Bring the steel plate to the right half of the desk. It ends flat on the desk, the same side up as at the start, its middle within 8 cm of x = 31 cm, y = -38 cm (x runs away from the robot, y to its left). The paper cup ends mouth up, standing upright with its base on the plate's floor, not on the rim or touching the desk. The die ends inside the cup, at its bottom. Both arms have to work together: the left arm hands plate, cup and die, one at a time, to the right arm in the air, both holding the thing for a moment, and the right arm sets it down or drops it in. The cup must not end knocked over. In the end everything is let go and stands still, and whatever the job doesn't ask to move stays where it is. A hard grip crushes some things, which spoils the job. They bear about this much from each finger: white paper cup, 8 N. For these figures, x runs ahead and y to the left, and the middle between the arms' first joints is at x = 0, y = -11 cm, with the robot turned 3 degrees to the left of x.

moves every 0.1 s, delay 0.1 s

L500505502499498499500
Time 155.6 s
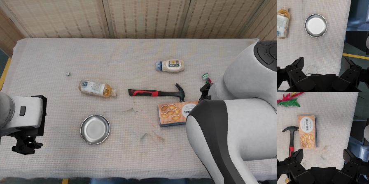C568 R545637289499600499508499400085e554553171 L420636280500600502508502400085e431552161

L500510504498495499500
L500522510495491497500
L501529513494488496500
L501532516493486495460
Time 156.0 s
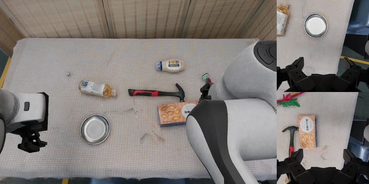C568 R545637289499600499508499400085e554553171 L420644282505600496521495402085e430549169

L502531516493486495460
L501518510496492497460
L501519510496491498460
L501524511494487497460
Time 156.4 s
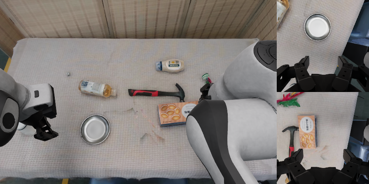C568 R545637289499600499508499400085e554553171 L421654287511599490537487408053e429545185

L501522510495492497463
L500523513496491497472
L502522511495487496481
L501520508496492496491
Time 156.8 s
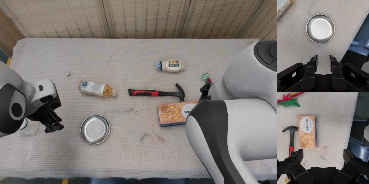C568 R545637289499600499508499400085e554553171 L421662290517597485549478415021e427544196

L500524513495492497500
L502523513494487496500
L501520509495491497500
L500524511496491497500
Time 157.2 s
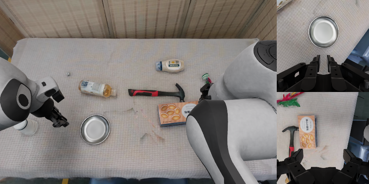C568 R545637289499600499508499400085e554553171 L421675295525595479560468427016e424546211

L502522512495488496500
L501520510496492496500
L499524512496492497500
L502519511495489497500
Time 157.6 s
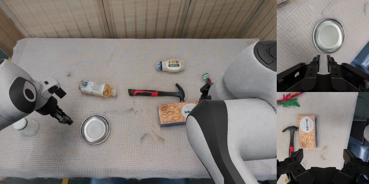C568 R545637289499600499508499400085e554553171 L421682298532592478568462437016e422549222

L501520509495491497500
L500519509496493497500
L501513508498493498500
L500512506498494498500
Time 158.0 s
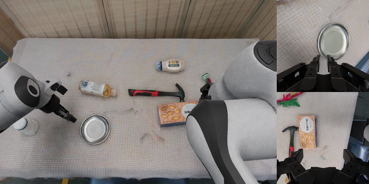C568 R545637289499600499508499400085e554553171 L422690302539589477574455450016e419553231

L500511505498495498500
L501509505498496498500
L501506504498498499500
L501505503498498499500
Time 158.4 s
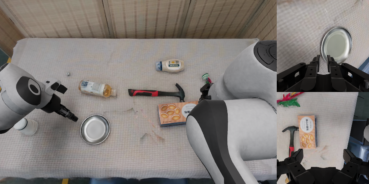C568 R545637289499600499508499400085e554553171 L422694304542588477576452455016e418555236

L501506504498497499500
L501507503499497499500
L500507503499497499500
L500503502
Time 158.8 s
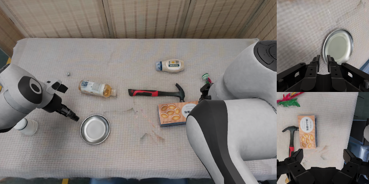C568 R545637289499600499508499400085e554553171 L422696305544587477577450459016e418557238

hold
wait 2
L503505499
L505509498
L508514497
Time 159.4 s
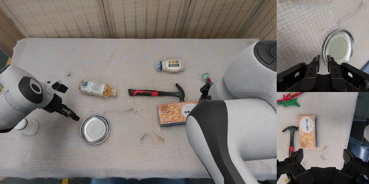C568 R545637289499600499508499400085e554553171 L423698304544587477577450460016e418557239

L508514498
L506512498
L504509499
L503507499
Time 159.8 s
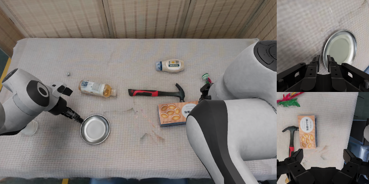C568 R545637289499600499508499400085e554553171 L426703303544587477577450460016e418559241

L504507499
L504507499
L504508498
L502505499
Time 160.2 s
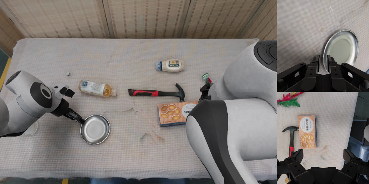C568 R545637289499600499508499400085e554553171 L427705303544587477577450460016e418560243

L501503500
L501503500
L501503500500500500484
L501502500500500500484
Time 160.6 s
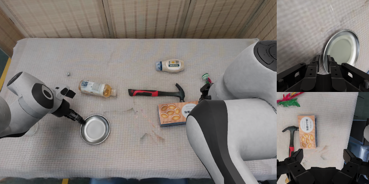C568 R545637289499600499508499400085e554553171 L427706302544587477577450460012e418560243

L501501501500500500487
L500501500500500500493
L500501500500500500493
L500501500500500500493
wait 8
R497502501498502501460 L500498500
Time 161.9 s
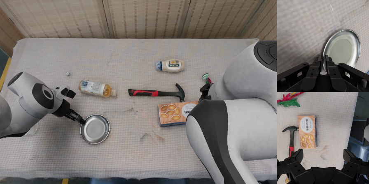C568 R545637289499600499508499400085e554553171 L427706302544587477577450460007e418560243

R493504503497504501460 L500496500500500499493
R486508507493508503460 L500489500499500497493
R480510509491511504460 L500483500498500495493
R477511511489512504461 L498478501497500495493
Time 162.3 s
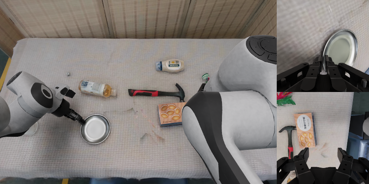C568 R540641290495599491497491400052e553549180 L428703302547585475575447461007e417560243

R477511511489512504470 L498479500497500495493
R476511510488512505480 L499480499497501495494
R477512511489513505490 L499480499498501495494
R477511512489513505500 L500479500498500496494
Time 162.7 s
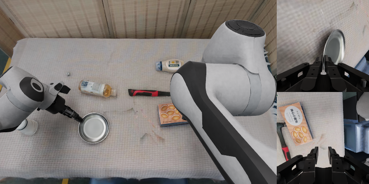C568 R530646295485596477479474406022e551545196 L427696303553580472571440463005e416559241

R476511511489512504500 L501478500498500496495
R476511510489512504500 L506478500498500497495
R476511511489513505500 L510477500
R477511511489513505500 L515476499
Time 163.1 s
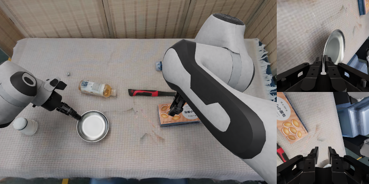C568 R520651299473590465464457417022e550545212 L429688303557577470568436464005e417557237

R478511511489513505500 L517476499
R477512511489513505500 L518478499
R477512511489512505500 L517481499
R477511512489512505500 L521485499499500499495
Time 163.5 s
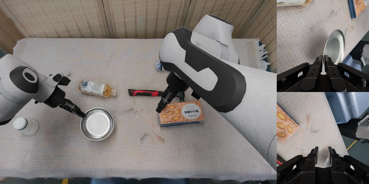C568 R511656303459581458453442434022e549546225 L437679304557577470568436464005e419554233

R476511512489513505500 L523489499
R477511510489512504500 L524493500499500499495
R481510509491510504500 L521494500
R486507508493508503500 L515495500
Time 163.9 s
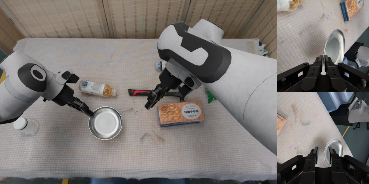C568 R501661307447571454447430453022e548549235 L447677304558576469567434465005e422553231

R489505506495507502500 L512496499500499499495
R490504504495505502500 L511496499
R490504504496505502500 L510497499
R492504505496504502500 L508496500
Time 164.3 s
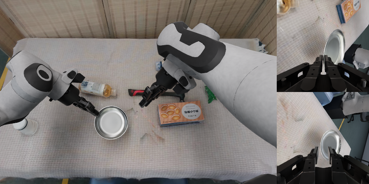C568 R497663309440566454445425463022e547551240 L452676304559575469566434466005e423552231

R494503504497503501500 L506496500
R496502503 L504497499
R495503502498502501500 L505497499
R494503503497504501500 L506497499500500499495
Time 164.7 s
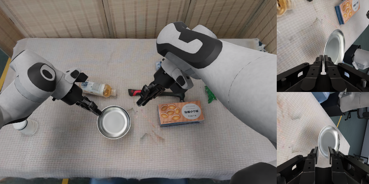C568 R495664310438564454445423467022e547552243 L454676304559575469566434466005e423552231

R494504503497504501500 L506496500
R497502503 L503497499
L501498499
L500498499
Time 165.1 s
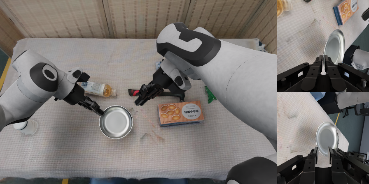C568 R494665311436562455444422471022e547553244 L455676304559574469566433466005e424552231

L500498499
L500498499
L500498499
L500498499
L500498499
hold
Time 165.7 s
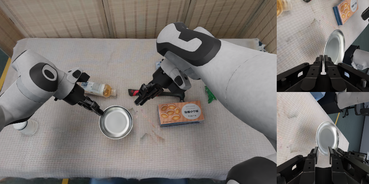C568 R494665311436562455444422471022e547553244 L455675304559574469566433465005e424552230

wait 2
R498505498502500503500
R497510497503500505500
R494520493505500510500
R493524492506500512500
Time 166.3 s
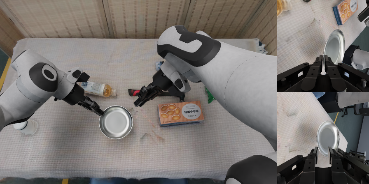C568 R492668309432559457451419467022e547554245 L455675304559574469566433466005e424552230

R495518495504501508500
R495512496503500506500
R492507497504500506500
R493512495503501506500
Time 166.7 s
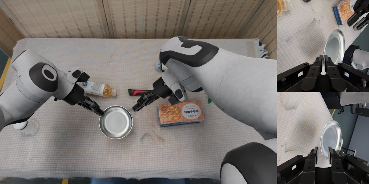C568 R489675307425553460460416463022e547556249 L455675304559574469566433466005e424552230

R496512496502501503500
R496505498
R495503498501500501500
R494504497
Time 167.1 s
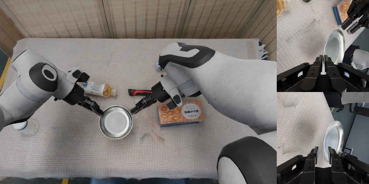C568 R488678306423551461463415462022e547557250 L455675304559574469566433466005e424552230

R495506497
R496504498
R497502499
R497502498
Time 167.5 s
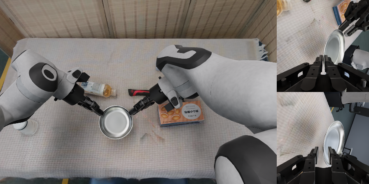C568 R486680305423551461463415462022e546557251 L455675304559574469566433466005e424552230

R498502499501500500478
R498501499501500500478
R500500500500500500482
R500500500500500501492
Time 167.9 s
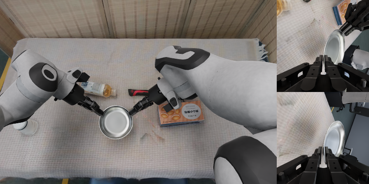C568 R485680304423551462463415461005e546557251 L455675304559574469566433466005e424552230

R500500500500500500495
R500500500500500500495
R500500500500500500495
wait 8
L500500500500500500525
L500500500500500500525
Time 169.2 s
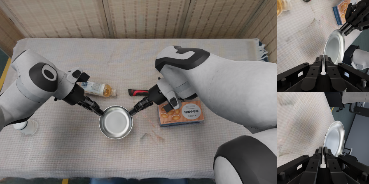C568 R485680304423551461463415461005e546557251 L455675304559574469566433466007e424552230

L500500500500500500523
L500500500500500500514
L500500500500500500505
hold
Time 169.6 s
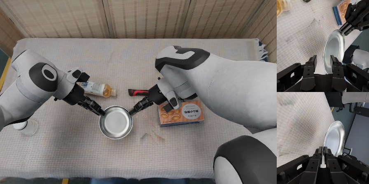C568 R485680304423551461463415461005e546557251 L455675304559574469566433466030e424552230

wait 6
L497496502
L494493503
R505500499 L481486505500499502526
R509501498 L471483505500498503526
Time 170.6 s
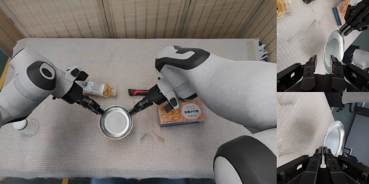C568 R486680304423551462463415462005e546557251 L452672305559575470567434466033e423552229

R509500498 L477487503500499502522
R516501495500501498495 L478496498500498504514
R524501492 L473503497501497507505
R532502490500501498495 L463501496502496508500
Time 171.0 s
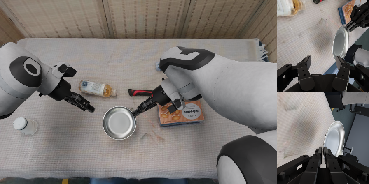C568 R492681303423552463461416462005e547557250 L441670306554580473573440467056e422550226

R520501494 L477498496501497504500
R519502494499500498495 L480502496501497505500
R525502492499500497495 L475506496502496507500
R537503490500501497495 L463505494503495508500
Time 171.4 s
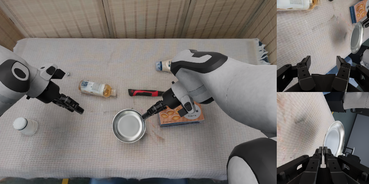C568 R502682300424553463459416464005e550555248 L429670305548585478580447470056e421549222

R527501492 L474502494502497505500
R523501492499500498495 L477503496501498506500
R526502492499500497495 L473505497502496507500
R536502490499501497495 L464505494502495508500
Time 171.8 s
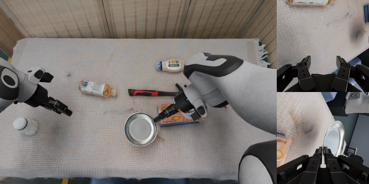C568 R514683297425556463456417465005e553554246 L417672304541590483586456473056e420548219

R526501491 L475503493501497505500
R523502492500500498495 L478503496501497506500
R527503492 L472504497502496508500
R536503490499501497495 L463505493502495509500
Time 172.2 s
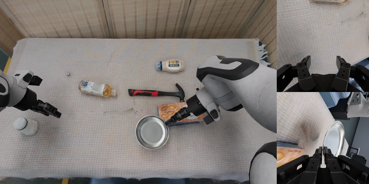C568 R526684293426557464453418466005e556553244 L405673302532594487591466477056e420547217

R526501492 L475503494501497505500
R523501493500500498495 L477503497502497505500
R526502492500500497495 L472504497502496507500
R537503489499501497495 L462505493502495509500
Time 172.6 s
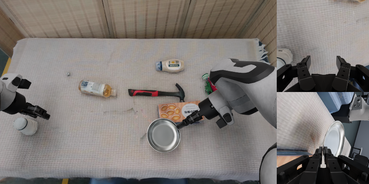C568 R538685290427559465450420468005e559553243 L392674300524597492595475482056e419547215

R526501492 L475503494501497506500
R523502493499500499495 L478503497502497506500
R527504493499500497495 L472504496502496507500
R537504490499501497495 L463505493502495508500
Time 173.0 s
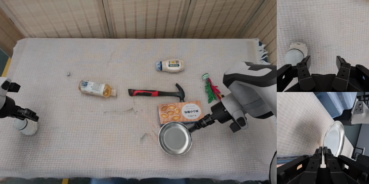C568 R549686286429560465447420470005e562553242 L380676299514599496598486487056e417547214

R526502493 L475503494501497505500
R523503493500500498495 L479506498501497505500
R527506493500500497495 L476508498501496506500
R536506490500501496495 L468511495501496508500
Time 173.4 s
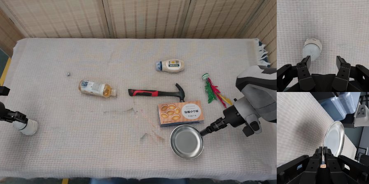C568 R561687283430563466444422471005e565553242 L369678297506600499600494493056e416547215

R531514491501500494495 L477514495501497505500
R521522494502499491495 L488517498501498503500
R508518497502499494495 L495513500
R502516498502500495495 L497506501
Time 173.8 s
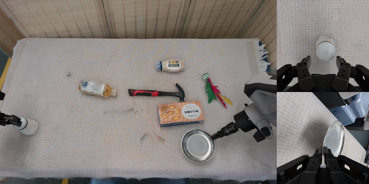C568 R570694280436570468437428469005e566554243 L362683295500600500600500496056e414548218

R502517501503500494495 L499502501
R500520500503500494495 L500503500
R497514499502500497495 L500504499
R501510501 L500502500
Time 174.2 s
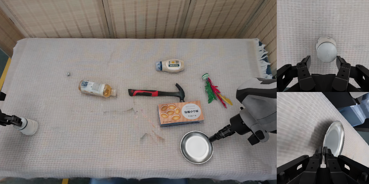C568 R570700280440575470433434467005e566555244 L362684296500600500600500496056e413549219

R502509501501500498495
R501511501
R500511501
R500507501
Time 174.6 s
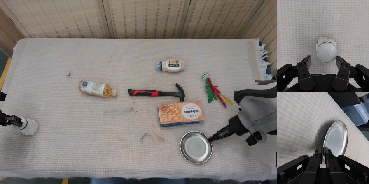C568 R570703280441576471432434467006e566556246 L362684296500600500600500496056e413549219

R501508501
R501508501
R501509501
R501507501
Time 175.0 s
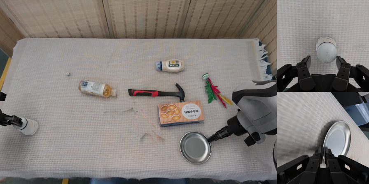C568 R571705280441576471432434467006e566557248 L362684296500600500600500496056e413549219

R501504501
R501503501
R501503501
R501503501
R501503501
R501503501
R501503501
R501503501
R501503501
R501503501501500499514
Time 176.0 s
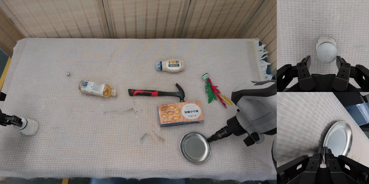C568 R571706280441576471432434467006e566557249 L362684296500600500600500496056e413549219

R501503501501500499509
R501503501501500499508
hold
hold
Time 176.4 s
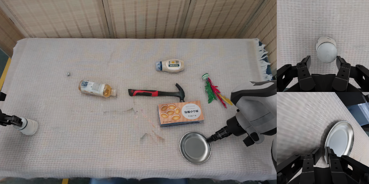C568 R571707280442576471431435467015e566557249 L362684296500600500600500496056e413549219

hold
hold
hold
hold
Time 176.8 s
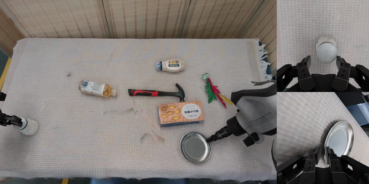C568 R571706280442576472432435467015e567557248 L362684296500600500600500496056e413549219

hold
R502497501
R504495502
R509485504
R513477505
R516466506
R516461506
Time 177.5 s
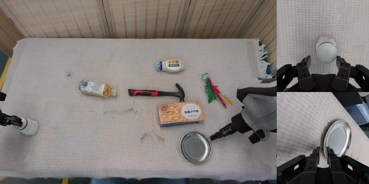C568 R576698283442577472431436466015e566555244 L362684296500600500600500496056e413549219

R512468504
R508478502
R503492499
R500497498
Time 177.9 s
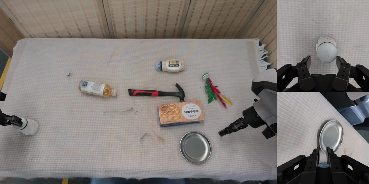C568 R579689285442577472431436466015e566552239 L362684296500600500600500496056e413549219

R500498498
R500498498
R500498499
R500498499
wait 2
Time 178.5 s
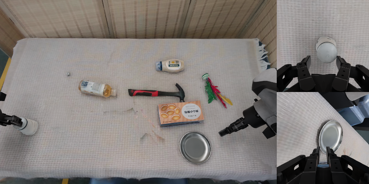C568 R579689285442576472431435467015e566552239 L362684296500600500600500496056e413549219

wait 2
L501502501500497500500
L503503503500493500500
L505504505500489501500
L507505507500486501500
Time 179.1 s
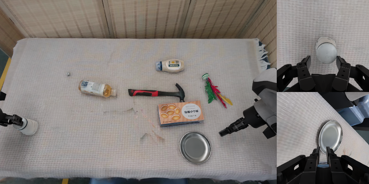C568 R579689285442576472431435467015e566552239 L363685296500600500600500506056e413549220

L505507505500491501500
L502508503500495500500
L500509501
L500509501
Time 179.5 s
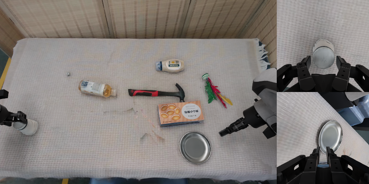C568 R579689285442576472431435467015e566552239 L364688298500600499599500516056e412550223

L500506501
L501505501
L501505501
L500507500
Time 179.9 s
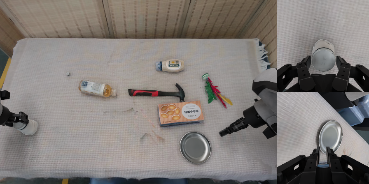C568 R579689285442576472431435467015e566552239 L364691298500600499599500516056e412551225

L500506500
L500504501
L501505501
L501504501
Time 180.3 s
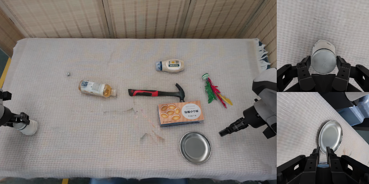C568 R579689285442576472431435467015e566552239 L364693298500600499599500516056e411552226

L500502500
hold
hold
hold
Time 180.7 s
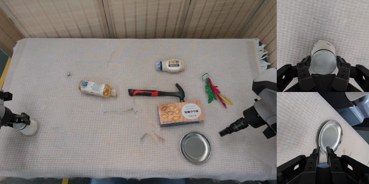C568 R579689285442576472431435467015e566552239 L364694298500600500599500516056e411552227

hold
L501501500
L501502500
L500504500
L500504501
L499505501
L500505501
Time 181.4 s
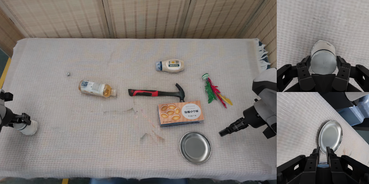C568 R579689285442576472431435467015e566552239 L364694298500600500599500516056e411552227

L500504500
L500504500
L500503500
L500503500
L500503500
L500503500
L500502500
L500502500
L500503500
L500504500
L500504500
L500503500
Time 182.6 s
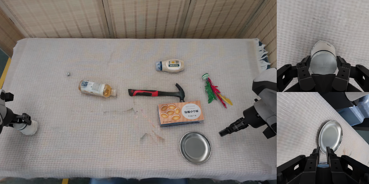C568 R579689285442576472431435467015e566552238 L364695298500600500599500516056e411553228

L500503500
L500503500
L500503500
L500503500
L500503500
L500503500
R496498501502498500540 L500497500
R491495502503497501540 L500492500
R481490504506495501540 L501479500
R475488505509493502540 L503467500
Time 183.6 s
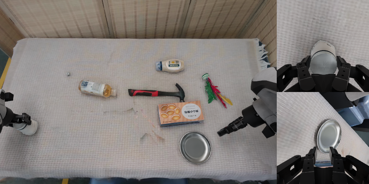C568 R576686286442577472434436460037e564550235 L364693298500600500599500516056e412552225

R471486506510493502540 L515468499500501495500
R472487506510493503539 L527476499500501490500
R483493504506495502530 L521489501501500492500
R486494504505496501521 L521492502501500492500
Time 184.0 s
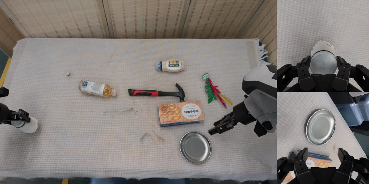C568 R565681288443578476441440446074e561547227 L372682298510600501598490515056e415548218

R485493504506495501511 L529493501501501489500
R478489505507495502500 L538491502502501487500
R478490504507495502500 L536490502502501488500
R481492505507495502500 L536492500501501487500
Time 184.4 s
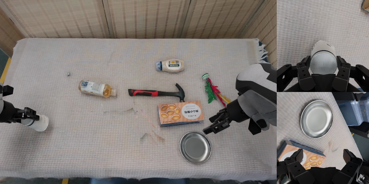C568 R558677290443579478447444436085e558546222 L386680299526596502596474514056e416548216

R481491505507495502500 L535491502501501487500
R488495503504497501500 L520493502501500493500
R488495503504497501500 L521493501501500493500
R485494504506496501500 L529493500501500489500
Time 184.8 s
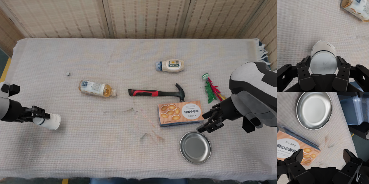C568 R552674291442579480453448429085e557545218 L396678299539592503591461513056e418547215

R478489506508495502500 L538491502502501486500
R487494503505497501500 L520494502502501493500
R490496502504498501500 L520494501501501493500
R486494504505496501500 L529492500501500490500
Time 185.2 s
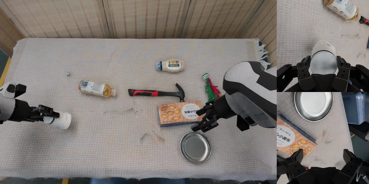C568 R546671293442580483458453422085e555545213 L408676300552585504584448511056e418547215

R478489505507494502500 L538490502502501487500
R486494503504497501500 L521494501501501493500
R490496503504498501500 L520494501501500492500
R486494504506496502500 L527492501501500489500
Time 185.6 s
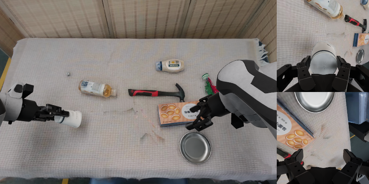C568 R540667294442580485464458417085e554544210 L419673300564577505576436510056e419547216

R478489506508494502500 L537492502501501487500
R487494503504497501500 L521496502501501493500
R489496503504498501500 L520495502501501493500
R486494504506496502500 L527492501501501489500
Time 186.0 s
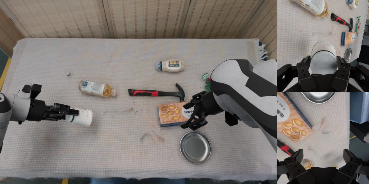C568 R533664296441580487471464411085e554544207 L431671301574567505566426508056e419548217

R479490505507494502500 L537491501501501486500
R487494503504497501500 L521497502501500493500
R489495503504498501500 L520495501501500493500
R486493504506496501500 L528491501501501490500
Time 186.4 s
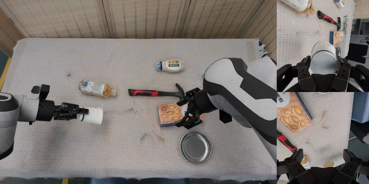C568 R527661298440579489477470407085e553544205 L442669302583555506555417507056e419548220

R478489505507494502500 L538492501502501487500
R487494503504497501500 L521497502501500493500
R490496504504498501500 L519495501501500492500
R486493505506496501500 L526491502501501489500
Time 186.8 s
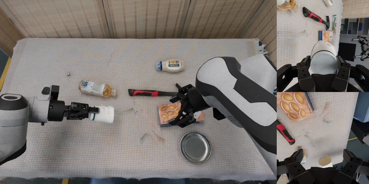C568 R521657299439579491484477404085e553544202 L453666302590543506543410505056e420549223

R478489505507494502500 L537492502501502487500
R487494503504497501500 L522497502501501493500
R490496504504498502500 L519493502501500493500
R486493505506496502500 L525490501501500489500
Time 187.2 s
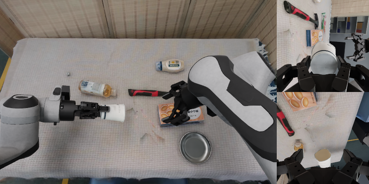C568 R515654301438578493491484402085e553545201 L464664303595530506529404504056e420551228

R479489506507494502500 L537492501502501487500
R487494503504497501500 L523498502501501493500
R491496503504498501500 L516495502501501494500
R491496503504497501500 L516491502501501493500
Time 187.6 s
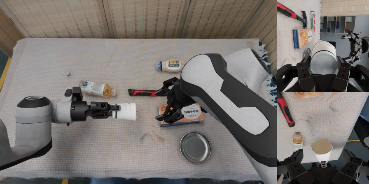C568 R509651302437578495497491400085e553545200 L475662303599516505516401502056e421553232

R487494503504497501500 L521494500501501492500
R490496503503498501500 L518498501501501494500
R494497503503499501500 L512496502500500495500
R495498502 L508496501500500496500
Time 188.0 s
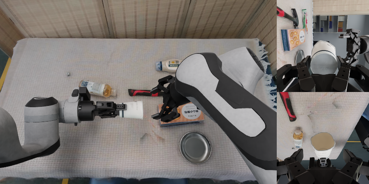C568 R504648303436577496501496400085e553545200 L483660303600507505507400501056e421555235

R495498502502499500500 L508496500501501497500
R496499501 L507497500501501497500
R496498502502499501500 L508497501
R496498502 L508497500500501497500
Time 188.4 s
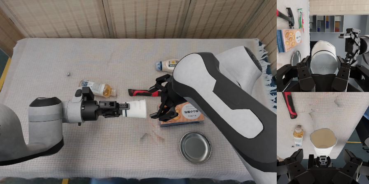C568 R503648303436577496503498400085e553545200 L486660303600503505503400500056e421556237

R496498502502499501500 L508497500500501497500
R497499501 L505498501
R498500501 L502499501
L501497500
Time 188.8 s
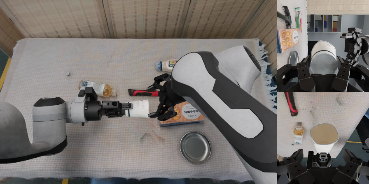C568 R502647304436576497504499400085e553545200 L488659304600501504501400500056e422557239

L500498499
L500498499
L500498499
L500498499
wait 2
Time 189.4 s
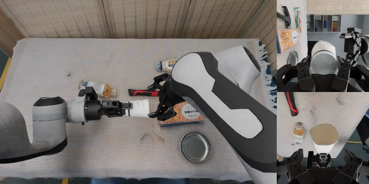C568 R501647304436576497504499400085e553545200 L488659304600500504500400500056e422557238

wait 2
R498503499
R495507499
R489514498
R485518499
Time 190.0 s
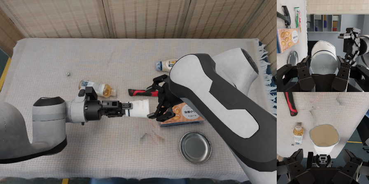C568 R499650303435576497504499400085e552545201 L488659303600500504500400500056e422556238

R490513499
R492510500
R493508500
R491511499
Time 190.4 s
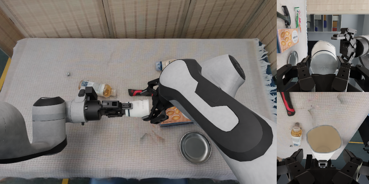C568 R495655303435576497504499400085e551544205 L488659303600500504500400500056e422556238

R492510500
R494506500
R494505500
R496504500
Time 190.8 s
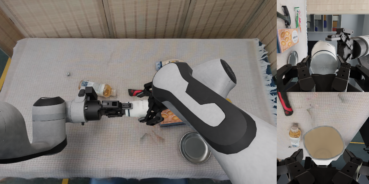C568 R493658302435576497504499400085e550544207 L488659303600500504500400500056e422556238

R497504501
R497503501
R497502500500500500481
R498501500500500500481
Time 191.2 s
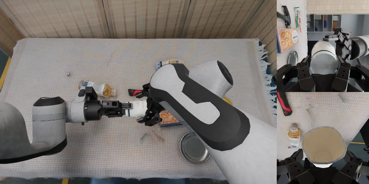C568 R492659302436576497504499400081e550544208 L488659303600500504500400500056e422556238

R500500501500500500485
R500500501500500500494
hold
hold
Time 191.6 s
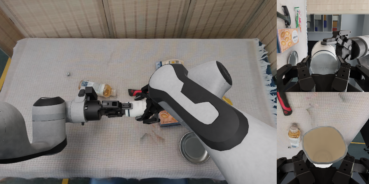C568 R492659303435576497504499400065e550544209 L488659303600500504500400500056e422556238

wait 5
R503500500
R505500500
R505500500
R503500500
R502500500
hold
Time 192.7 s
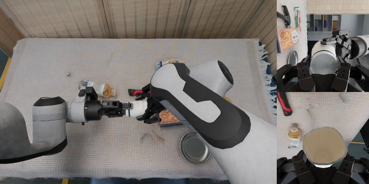C568 R493659303435576497504500400065e550544209 L488659303600500504500400500056e422556238

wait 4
R502500499
R502500500
R503500500
R503500500
R503500500
R502499499 L501500499500500500514
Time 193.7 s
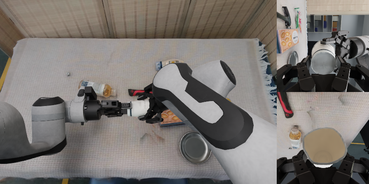C568 R494660303436577497504500400065e550544208 L487659304600500504500400500056e422556238

R502499499 L500500499500500500514
R508500498500500498500 L486500500501500500511
R511501497500500496500 L473500501
R515504494499501491500 L464502505502503504464
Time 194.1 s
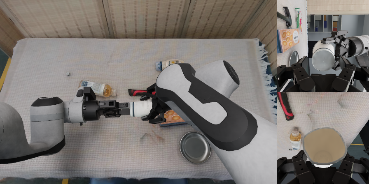C568 R498660302438579497504500400065e551544206 L482659304600501504501400500070e420557238

R516506491499502488500 L467505509504505507464
R511505492499501490500 L479504510503505506468
R513505491499501488500 L480507513504506508477
R519508491498502484500 L477510517507508512486
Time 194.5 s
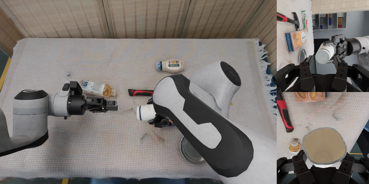C568 R505663299452588497501497400065e550544202 L471661307599511498511401493038e417557239

R514506492499502488500 L482506517505506509495
R512505491499502489500 L483506515504506508500
R518508491499502485500 L480512514507507511500
R514506492499501488500 L481507516505505510500
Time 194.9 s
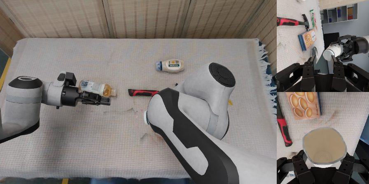C568 R514666295472596496498495400065e549545198 L462665315595528490526405482034e417559241

R511504491499502489500 L483504515504506509500
R518507490498502485500 L480511515507508512500
R514506492499501487500 L482508517505506509500
R512505493499502489500 L482506515504506508500
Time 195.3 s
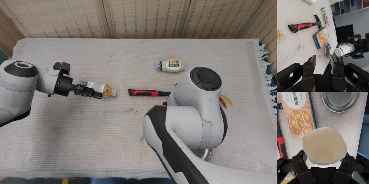C568 R520669291490599495495494400065e546545195 L453666322589542485537411472034e417560243

R519506491499502486500 L479511516507508511500
R515506491499501488500 L482507517506506510500
R511505492500502488500 L483505515504506509500
R517506491499502485500 L478511515506508512500
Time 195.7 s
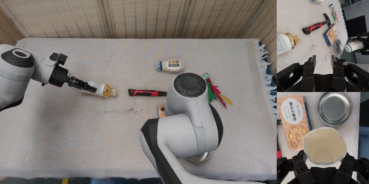C568 R527671288508600494491495401065e543546193 L446670327581556481546420461034e416562246

R514506492499501488500 L482508516505506509500
R511506493499502489500 L484505516505505508500
R517507491498502485500 L478511517507507512500
R513506493499501488500 L481507516505506510500
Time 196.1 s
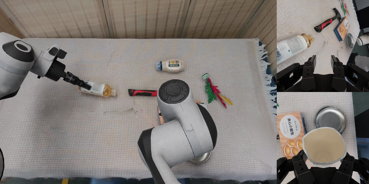C568 R536674284530595491487494401065e540546194 L436673335568570480554433449034e417565249

R511506494499502489500 L484505515504506509500
R518506491499502485500 L477510517506508511500
R513507493499501488500 L481507516505506509500
R510507494499501490500 L484507515505505509500
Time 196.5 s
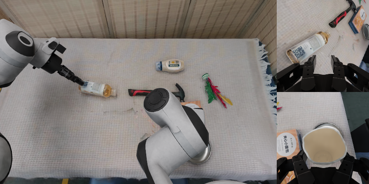C568 R542677280546588489484496401065e537546197 L429676341556580480557445440034e418567251

R518506492499502486500 L478510518507507512500
R512506493499502488500 L483506515505506510500
R510508494499502489500 L483506515504506509500
R516506492498502485500 L476510518507508512500
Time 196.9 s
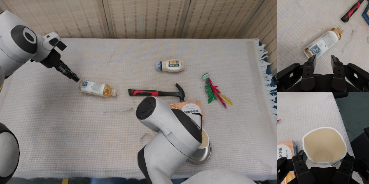C568 R549679277560578486480498402065e536546204 L421678347542589482558458430034e419569253

R512507493499501488500 L482507516505505509500
R506512496500501493500 L484507514504505509500
R509514496500501491500 L476508519507508512500
R506515496499501493500 L482506517506506509500
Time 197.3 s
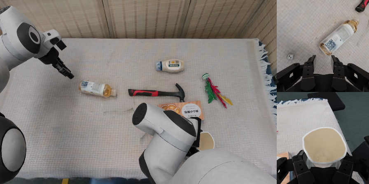C568 R555682273573566484479500402065e538546215 L411681355525596488556476421034e420571256

R500519500 L485508514505505508500
R499517503500500499500 L476509519507508512500
R498516499 L481507516505506510500
R497512500 L487510513503504508500
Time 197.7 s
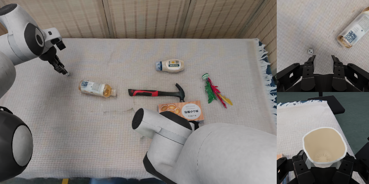C568 R556691272575564483478499402065e543547228 L404685361511599494552489415034e422573258

R499503503 L484511514505505509500
R498502500 L486510512504504507500
R497503499 L494513505502502503500
R497502500 L496513504501502502500
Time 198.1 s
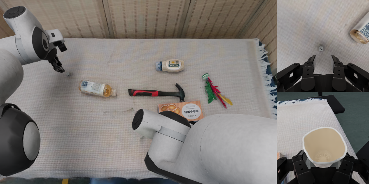C568 R556691273575564483478500402065e545548232 L399689365502600499548498412034e422576260

R497501500 L497515503
R498501500 L499512502501501501500
R498501500 L499507503
R498501500 L500506502
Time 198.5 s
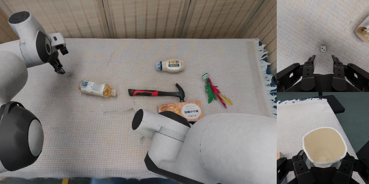C568 R556691273575564483478500402065e545549233 L398693366500600500547500412034e422578262

L500508501
L500509502
L501508502
L501505502
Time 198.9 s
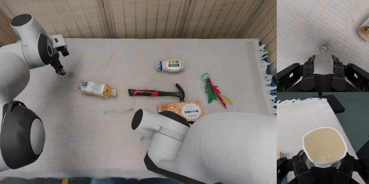C568 R556692273575564483478500402065e545549233 L397697366500600500547500412034e422579263

L501502501
hold
hold
hold
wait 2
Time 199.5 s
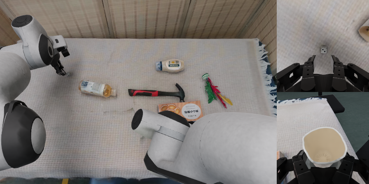C568 R555692273575564483478500402065e545549234 L398697366500600500547500412034e422580263

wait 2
R500503500
R500506500
R501509500
R501509501
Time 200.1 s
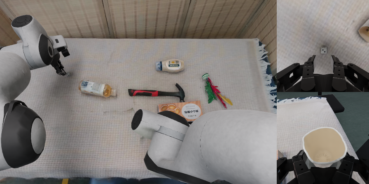C568 R555694273574564482478499403065e546550236 L398697366501600500547500412034e422580263

R501508501
R500506501
R500506501
R500507501
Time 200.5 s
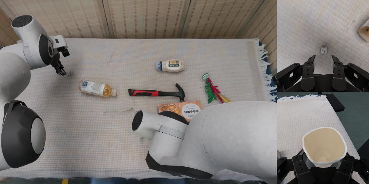C568 R555697273574564483478499403065e548551240 L398697366501600500547500412034e422580263

R501506501
R501504501
R501502502
R500501501501500500520
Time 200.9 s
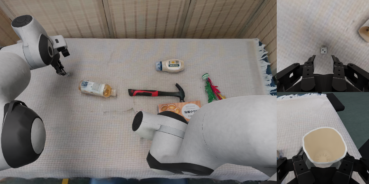C568 R555698273575564483478499403065e549553243 L398697366501600500547500412034e422580263

R500501501500500500520
R500500501500499500516
R500500501500499500507
hold
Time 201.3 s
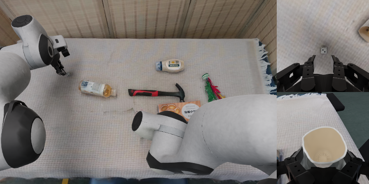C568 R555698273575564483478500402085e549553243 L398697366501600500547500412034e422580263

hold
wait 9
R497497501 L500505500
R493494501 L500511500
R484485503 L500519500
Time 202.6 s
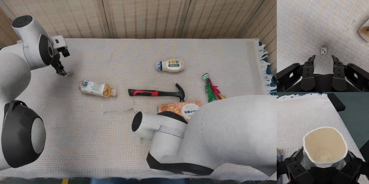C568 R554698274575565483478500402085e548552241 L398699366501600500547500412034e422581264

R480479504 L500520500
R484482503 L500513500
R489487500 L500506501
R491490500 L500503501
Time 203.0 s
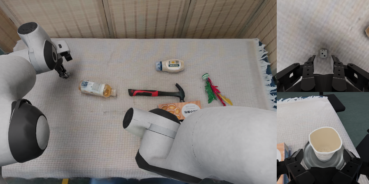C568 R548691275575564484479500402085e544550236 L398705366500600500547500412034e422584266

R490487502 L500505500
R491488501 L500505500
R493492499 L500503500
R494494500 L500502500
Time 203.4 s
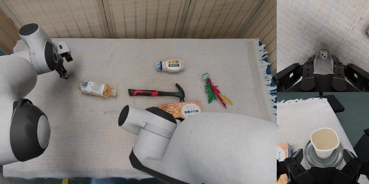C568 R545687276575564484478500402085e543549232 L398707366501600500547500412034e422585266

R495494500 L500502500
R495494500 L500502500
R495494499 L500501500
R495493500 L500502500
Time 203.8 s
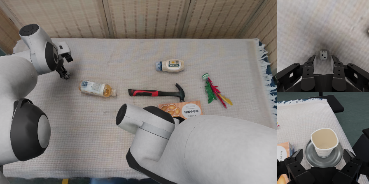C568 R543685276575564484478500402085e542548230 L398707366501600500547500412034e422585266

R497495500 L500501500500500501466
R498498499 L500501500500500501466
R499500499 L500500500500500501470
L499500500500500501479
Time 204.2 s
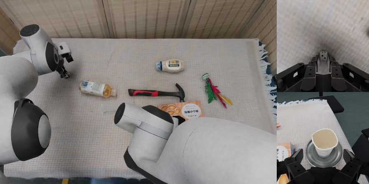C568 R543683276575564483478500402085e541548229 L398708366500600500547500412014e422585266

L499500500500500500486
L500500500500500500486
L500500500500500500486
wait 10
R496499501500500503460 L500492500
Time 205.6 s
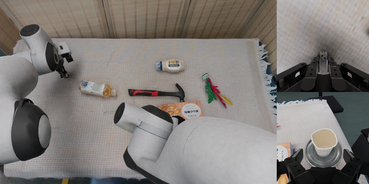C568 R543683276575564483478500402085e541548228 L398708366500600500547500412014e422585266

R493497503501499506460 L500483500
R489493507502498509460 L502470498
R487491507501498511461 L503464495499500499490
R488494506501499511471 L504470495
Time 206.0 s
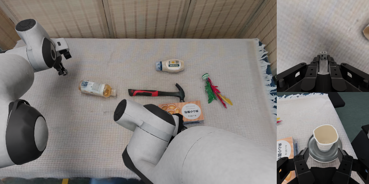C568 R537681279566573485480498402052e539546220 L398697366501600500547500411014e422580263

R488493507501499511480 L511478490501502496490
R485493507501498513490 L520482484502503493490
R486493506501498511500 L520484484502502493490
R489493505501498510500 L520487483502503493490
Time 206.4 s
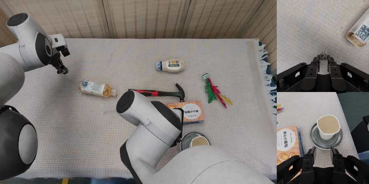C568 R531678282553584488483497402032e537546210 L405689361508600502544498410014e422572257

R488496505501498510500 L525494482503504491490
R487493508502498512500 L530496478503504489490
R492495504501499507500 L517495485502502493490
R492496504501499507500 L518494486502502493490
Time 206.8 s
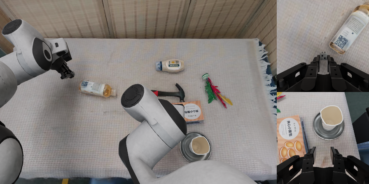C568 R526676285541591490485496401032e537546204 L414686354520598504540496408014e422565250

R489496506501498509500 L524494484503504492490
R486492508501498512500 L531493477504504490490
R493494503501499507500 L518494485503502494490
R492496504501499507500 L517494486502502493490
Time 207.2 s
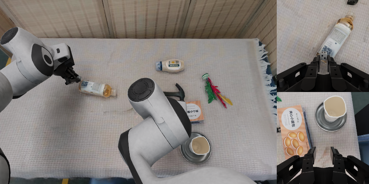C568 R521673287529595491488495401032e538546201 L424684347530595506535495406014e421561245

R488496506501498509500 L524494484502504491490
R486492508501498512500 L531492478503504489490
R492494504501499507500 L518494485503502494490
R492495504501499507500 L517494486503503494490
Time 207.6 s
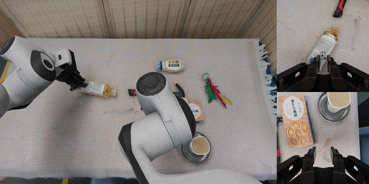C568 R517671290516598493491494401032e539546200 L434682340542591507530494405014e422557240

R488495505501498510500 L523494483502504492490
R486492508502498512500 L531492477503504489490
R492495505501499507500 L518494485503502493490
R491495504501499507500 L517494486502502493490
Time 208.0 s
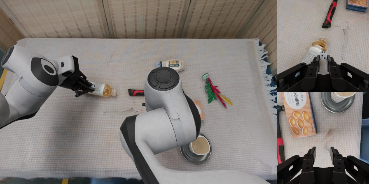C568 R512669293504600495494495400032e541545199 L443680333552585508525494403014e422555235

R488494506501498510500 L522493484502503492490
R486492509501498512500 L531491478503504490490
R492496505501499507500 L519494485503502494490
R491496505501499507500 L517494486502502493490
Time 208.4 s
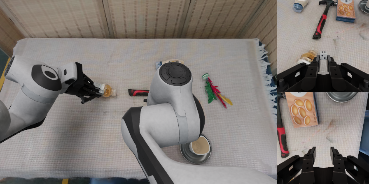C568 R507667295491600495496495400032e542545199 L452678327561579508520494402014e423553231

R487495506501498509500 L522493484503503491490
R485493509501498512500 L530492478503504490490
R492496506501499508500 L519494485503502494490
R492496505501499507500 L518493487502503494490
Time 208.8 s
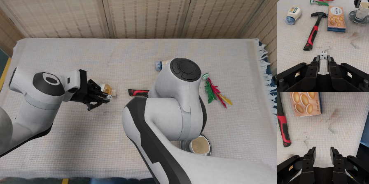C568 R502664298477597496499496400032e544545201 L462675319570571507515495401014e425551227

R488494506502499509500 L522492483503503491490
R484492509502499512500 L529492477503504490490
R492496506501499508500 L518495485503502494490
R493497505501499506500 L516495489502502495490
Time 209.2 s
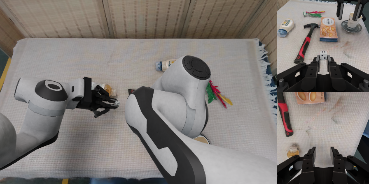C568 R497662300464593497501497400032e545545202 L472673311578562506510497401014e426550225

R491495504501499506500 L516494490502502494490
R491495505501499507500 L518495486502502493490
R494497504500499506500 L514495490502501495490
R496498504500499504500 L511495492502501496490
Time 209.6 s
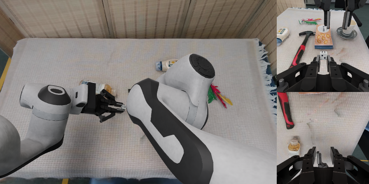C568 R493660302456590497503498400032e546545204 L478671307583555505507498400014e427549223

R496498503501499503500 L508496494501501498490
R497498502 L506497495501501498490
R498499502501500502500 L506497496501501498490
R498499502501500502500 L506497496501501497490
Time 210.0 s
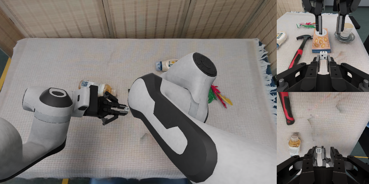C568 R492659303453588497504499400032e546544205 L481670305585553504505499400014e427549223

R498499502501500503500 L506498495
R498499502500500503500 L506498495501501498490
R498499502 L506498496
L503498499
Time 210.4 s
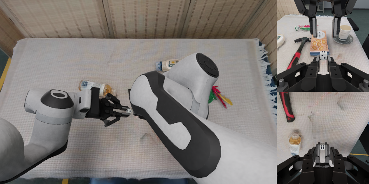C568 R491658303450586497504499400032e546544205 L483670303586551503504499400014e427549223

L500498500
hold
hold
hold
hold
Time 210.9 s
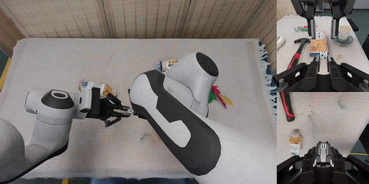C568 R491658303450586497504499400032e546544206 L483670303586551503504500400014e427549222

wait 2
R499503500
R497506500
R494510500
R493511500
R494510500
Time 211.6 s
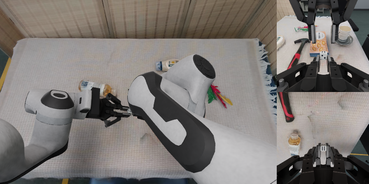C568 R489662303450587497504499400032e546544208 L483669303586551503504500400014e427549222

R496506500
R496505500
R496506500
R495507500
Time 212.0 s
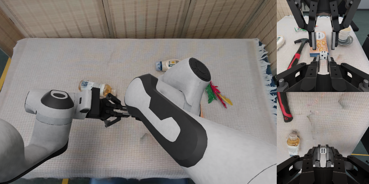C568 R488664303450587497504499400032e545545210 L483669303586551503504500400014e427549222

R496505501
R497503501
R498502501
R498502501500499500468
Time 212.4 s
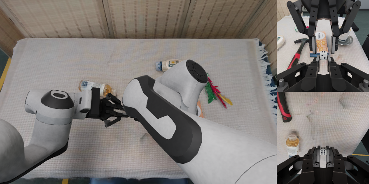C568 R487666303450587497504499400032e545545212 L483669303586551503504500400014e427549222

R498501501500499500468
R499500501500500500472
R500501500500500500482
R500501500500500500486
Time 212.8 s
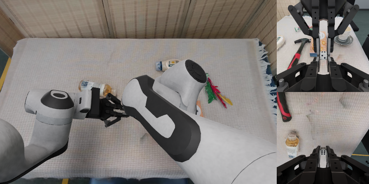C568 R486666303450587497504499400014e545545212 L483669303586551503504500400014e427549222

R500501500500500500486
R500501500500500500486
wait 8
L501500500500500499531
L501500500500500499531
L500500500500500499530
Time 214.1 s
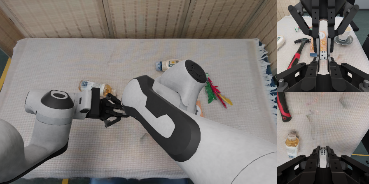C568 R487666303450587498504500400014e545545212 L484669303587550503504499400024e427549222

L499500502501499500521
L499500502501499500512
hold
R500497502 L499502499
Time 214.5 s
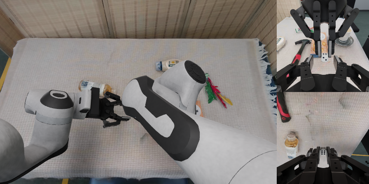C568 R486666303450587497504499400014e545545212 L483669303587550504504500400044e427549222

R500498501
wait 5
R501500500 L497499500
R502500499 L494497499
R513502494500500497490 L484490498
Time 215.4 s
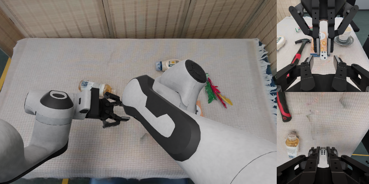C568 R487666303450587497504499400014e545545211 L482669304586550504505501400044e427548221

R523503490500499495490 L477485498
R532504487500500493490 L474484498
R533504486499500493490 L478487497
R533505486499500493490 L481488497
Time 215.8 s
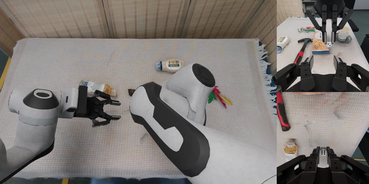C568 R498668298458591497504498400014e546544206 L473664303587550504505501400044e426547217

R521503491499500496490 L487491498
R521502492500499495490 L486491498
R526503489499499493490 L484491498
R535504485499500492490 L479487498
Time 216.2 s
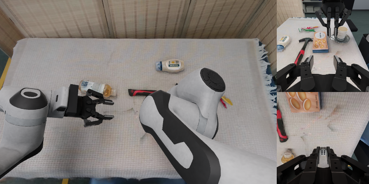C568 R509669294466594495505497400014e547545200 L466660303586550504505501400044e425546214

R524502489500500495490 L485490498
R522503491500500495490 L489492498
R527504489499499494490 L487492499
R535505486499499493490 L482489499
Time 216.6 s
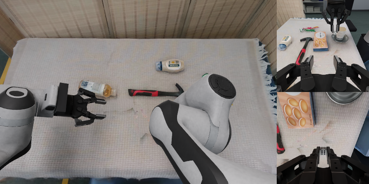C568 R520671289474596495505496400014e547546193 L460656303586550504505501400044e425546212

R524502490500500495490 L487492498
R521502491500500495490 L494496498
R527504489499500494490 L497497499
R535505486499499493490 L495496500
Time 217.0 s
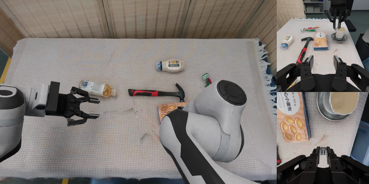C568 R530672284481598494504495400014e546547188 L456654302587550504504501400044e424546210

R524503490500499495490 L495496499
R521502491500500495490 L498498499
R526503489499500494490
R530504488499499494490
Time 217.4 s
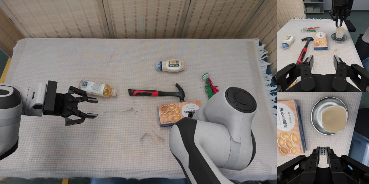C568 R541674280490599493504493400014e544548183 L455653302587550504504501400044e424546210

R523503491500499495490
R516504494500499496490e492503496
R513505495500500497490
R511505496500500498490
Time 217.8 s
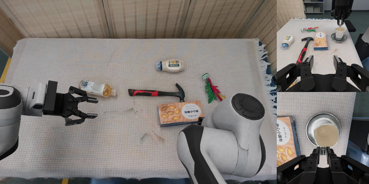C568 R551676275497600492504492400014e541549181 L455653302587550504504501400044e424546210

R508504497
R507503498500499498490
R507503498
R505502499
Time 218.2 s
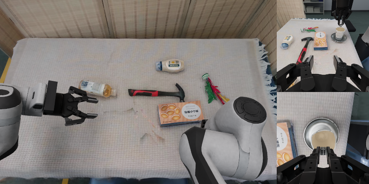C568 R554677274499600491504491400014e540549181 L455653302587550504504500400044e424546210

R503504500
R502506500501500499490
R502506500
R501503501
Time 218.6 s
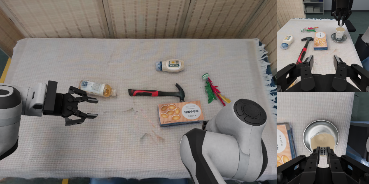C568 R555679273500600492504492400014e539549182 L455653302587550504504500400044e424546210

hold
hold
hold
hold
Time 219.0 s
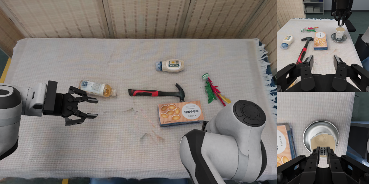C568 R555679273500600492504492400014e539549182 L455653302587550504504500400044e424546210

hold
hold
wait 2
R500503500
R500507499
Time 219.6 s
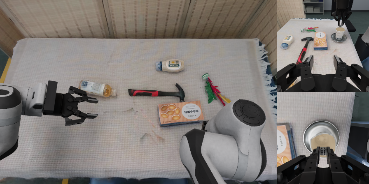C568 R555679274500600492504492400014e540549184 L455653302587550504504500400044e424546210

R500514498
R500516498
R500512500
R500508500
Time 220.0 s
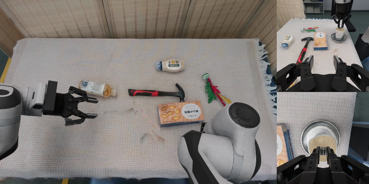C568 R556685273500600491504491400014e538548189 L455653302587550504504500400044e424546210

R499508500
R499509499e482502511
R500508499
R500506499e491501507
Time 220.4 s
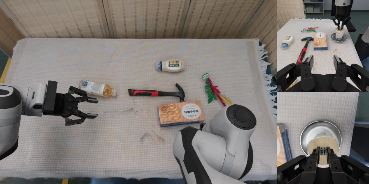C568 R555688273500600492504492400014e531548193 L455653302587550504504500400044e424546210

R500505500e497500507
R500506500
R500506500
R500503500500500500514e502499505
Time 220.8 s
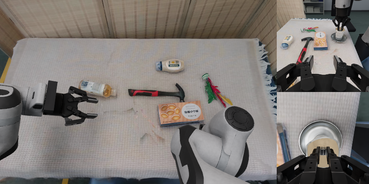C568 R556691273500600492504492400014e528548196 L455653302587550504504500400044e424546210

R499501500500499500510
R500500500500500500510
hold
hold
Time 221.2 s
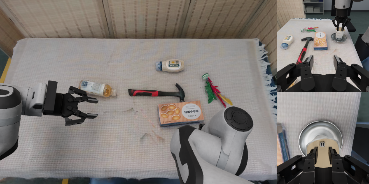C568 R555691273501600492504492400024e529548197 L455653302587550504504500400044e424546210

hold
hold
R500492501
R500484501
R499467502
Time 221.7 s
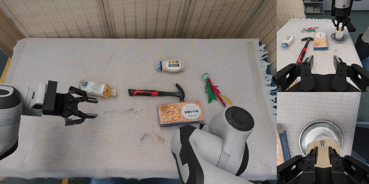C568 R556688273500600492504492400024e526550192 L455653302587550504504500400044e424546210

R499456501
R499451502
R500452501
R500466501
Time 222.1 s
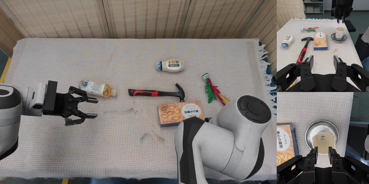C568 R555669275500600493504493400024e519557177 L455653302587550504504500400044e424546210

R501477500
R501493499
R501498499
hold
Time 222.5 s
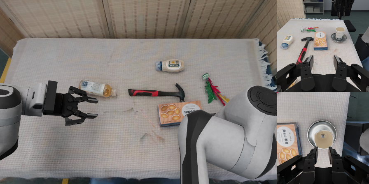C568 R555663275500600492504492400024e518560173 L455653302587550504504500400044e424546210

hold
hold
hold
hold
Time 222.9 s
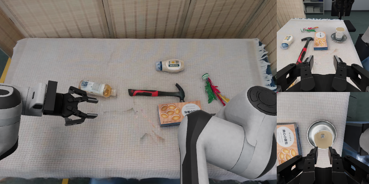C568 R555663275500600492504492400024e518560173 L455653302587550504504500400044e424546210

hold
hold
hold
hold
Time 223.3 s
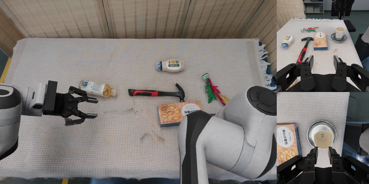C568 R555663275500600492504492400024e518560173 L455653302587550504504500400044e424546210

hold
hold
hold
hold
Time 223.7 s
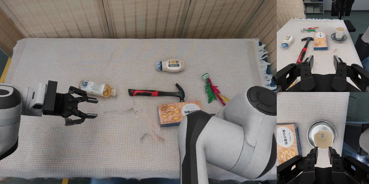C568 R555663275500600492504492400024e518560173 L455653302587550504504500400044e424546210

done
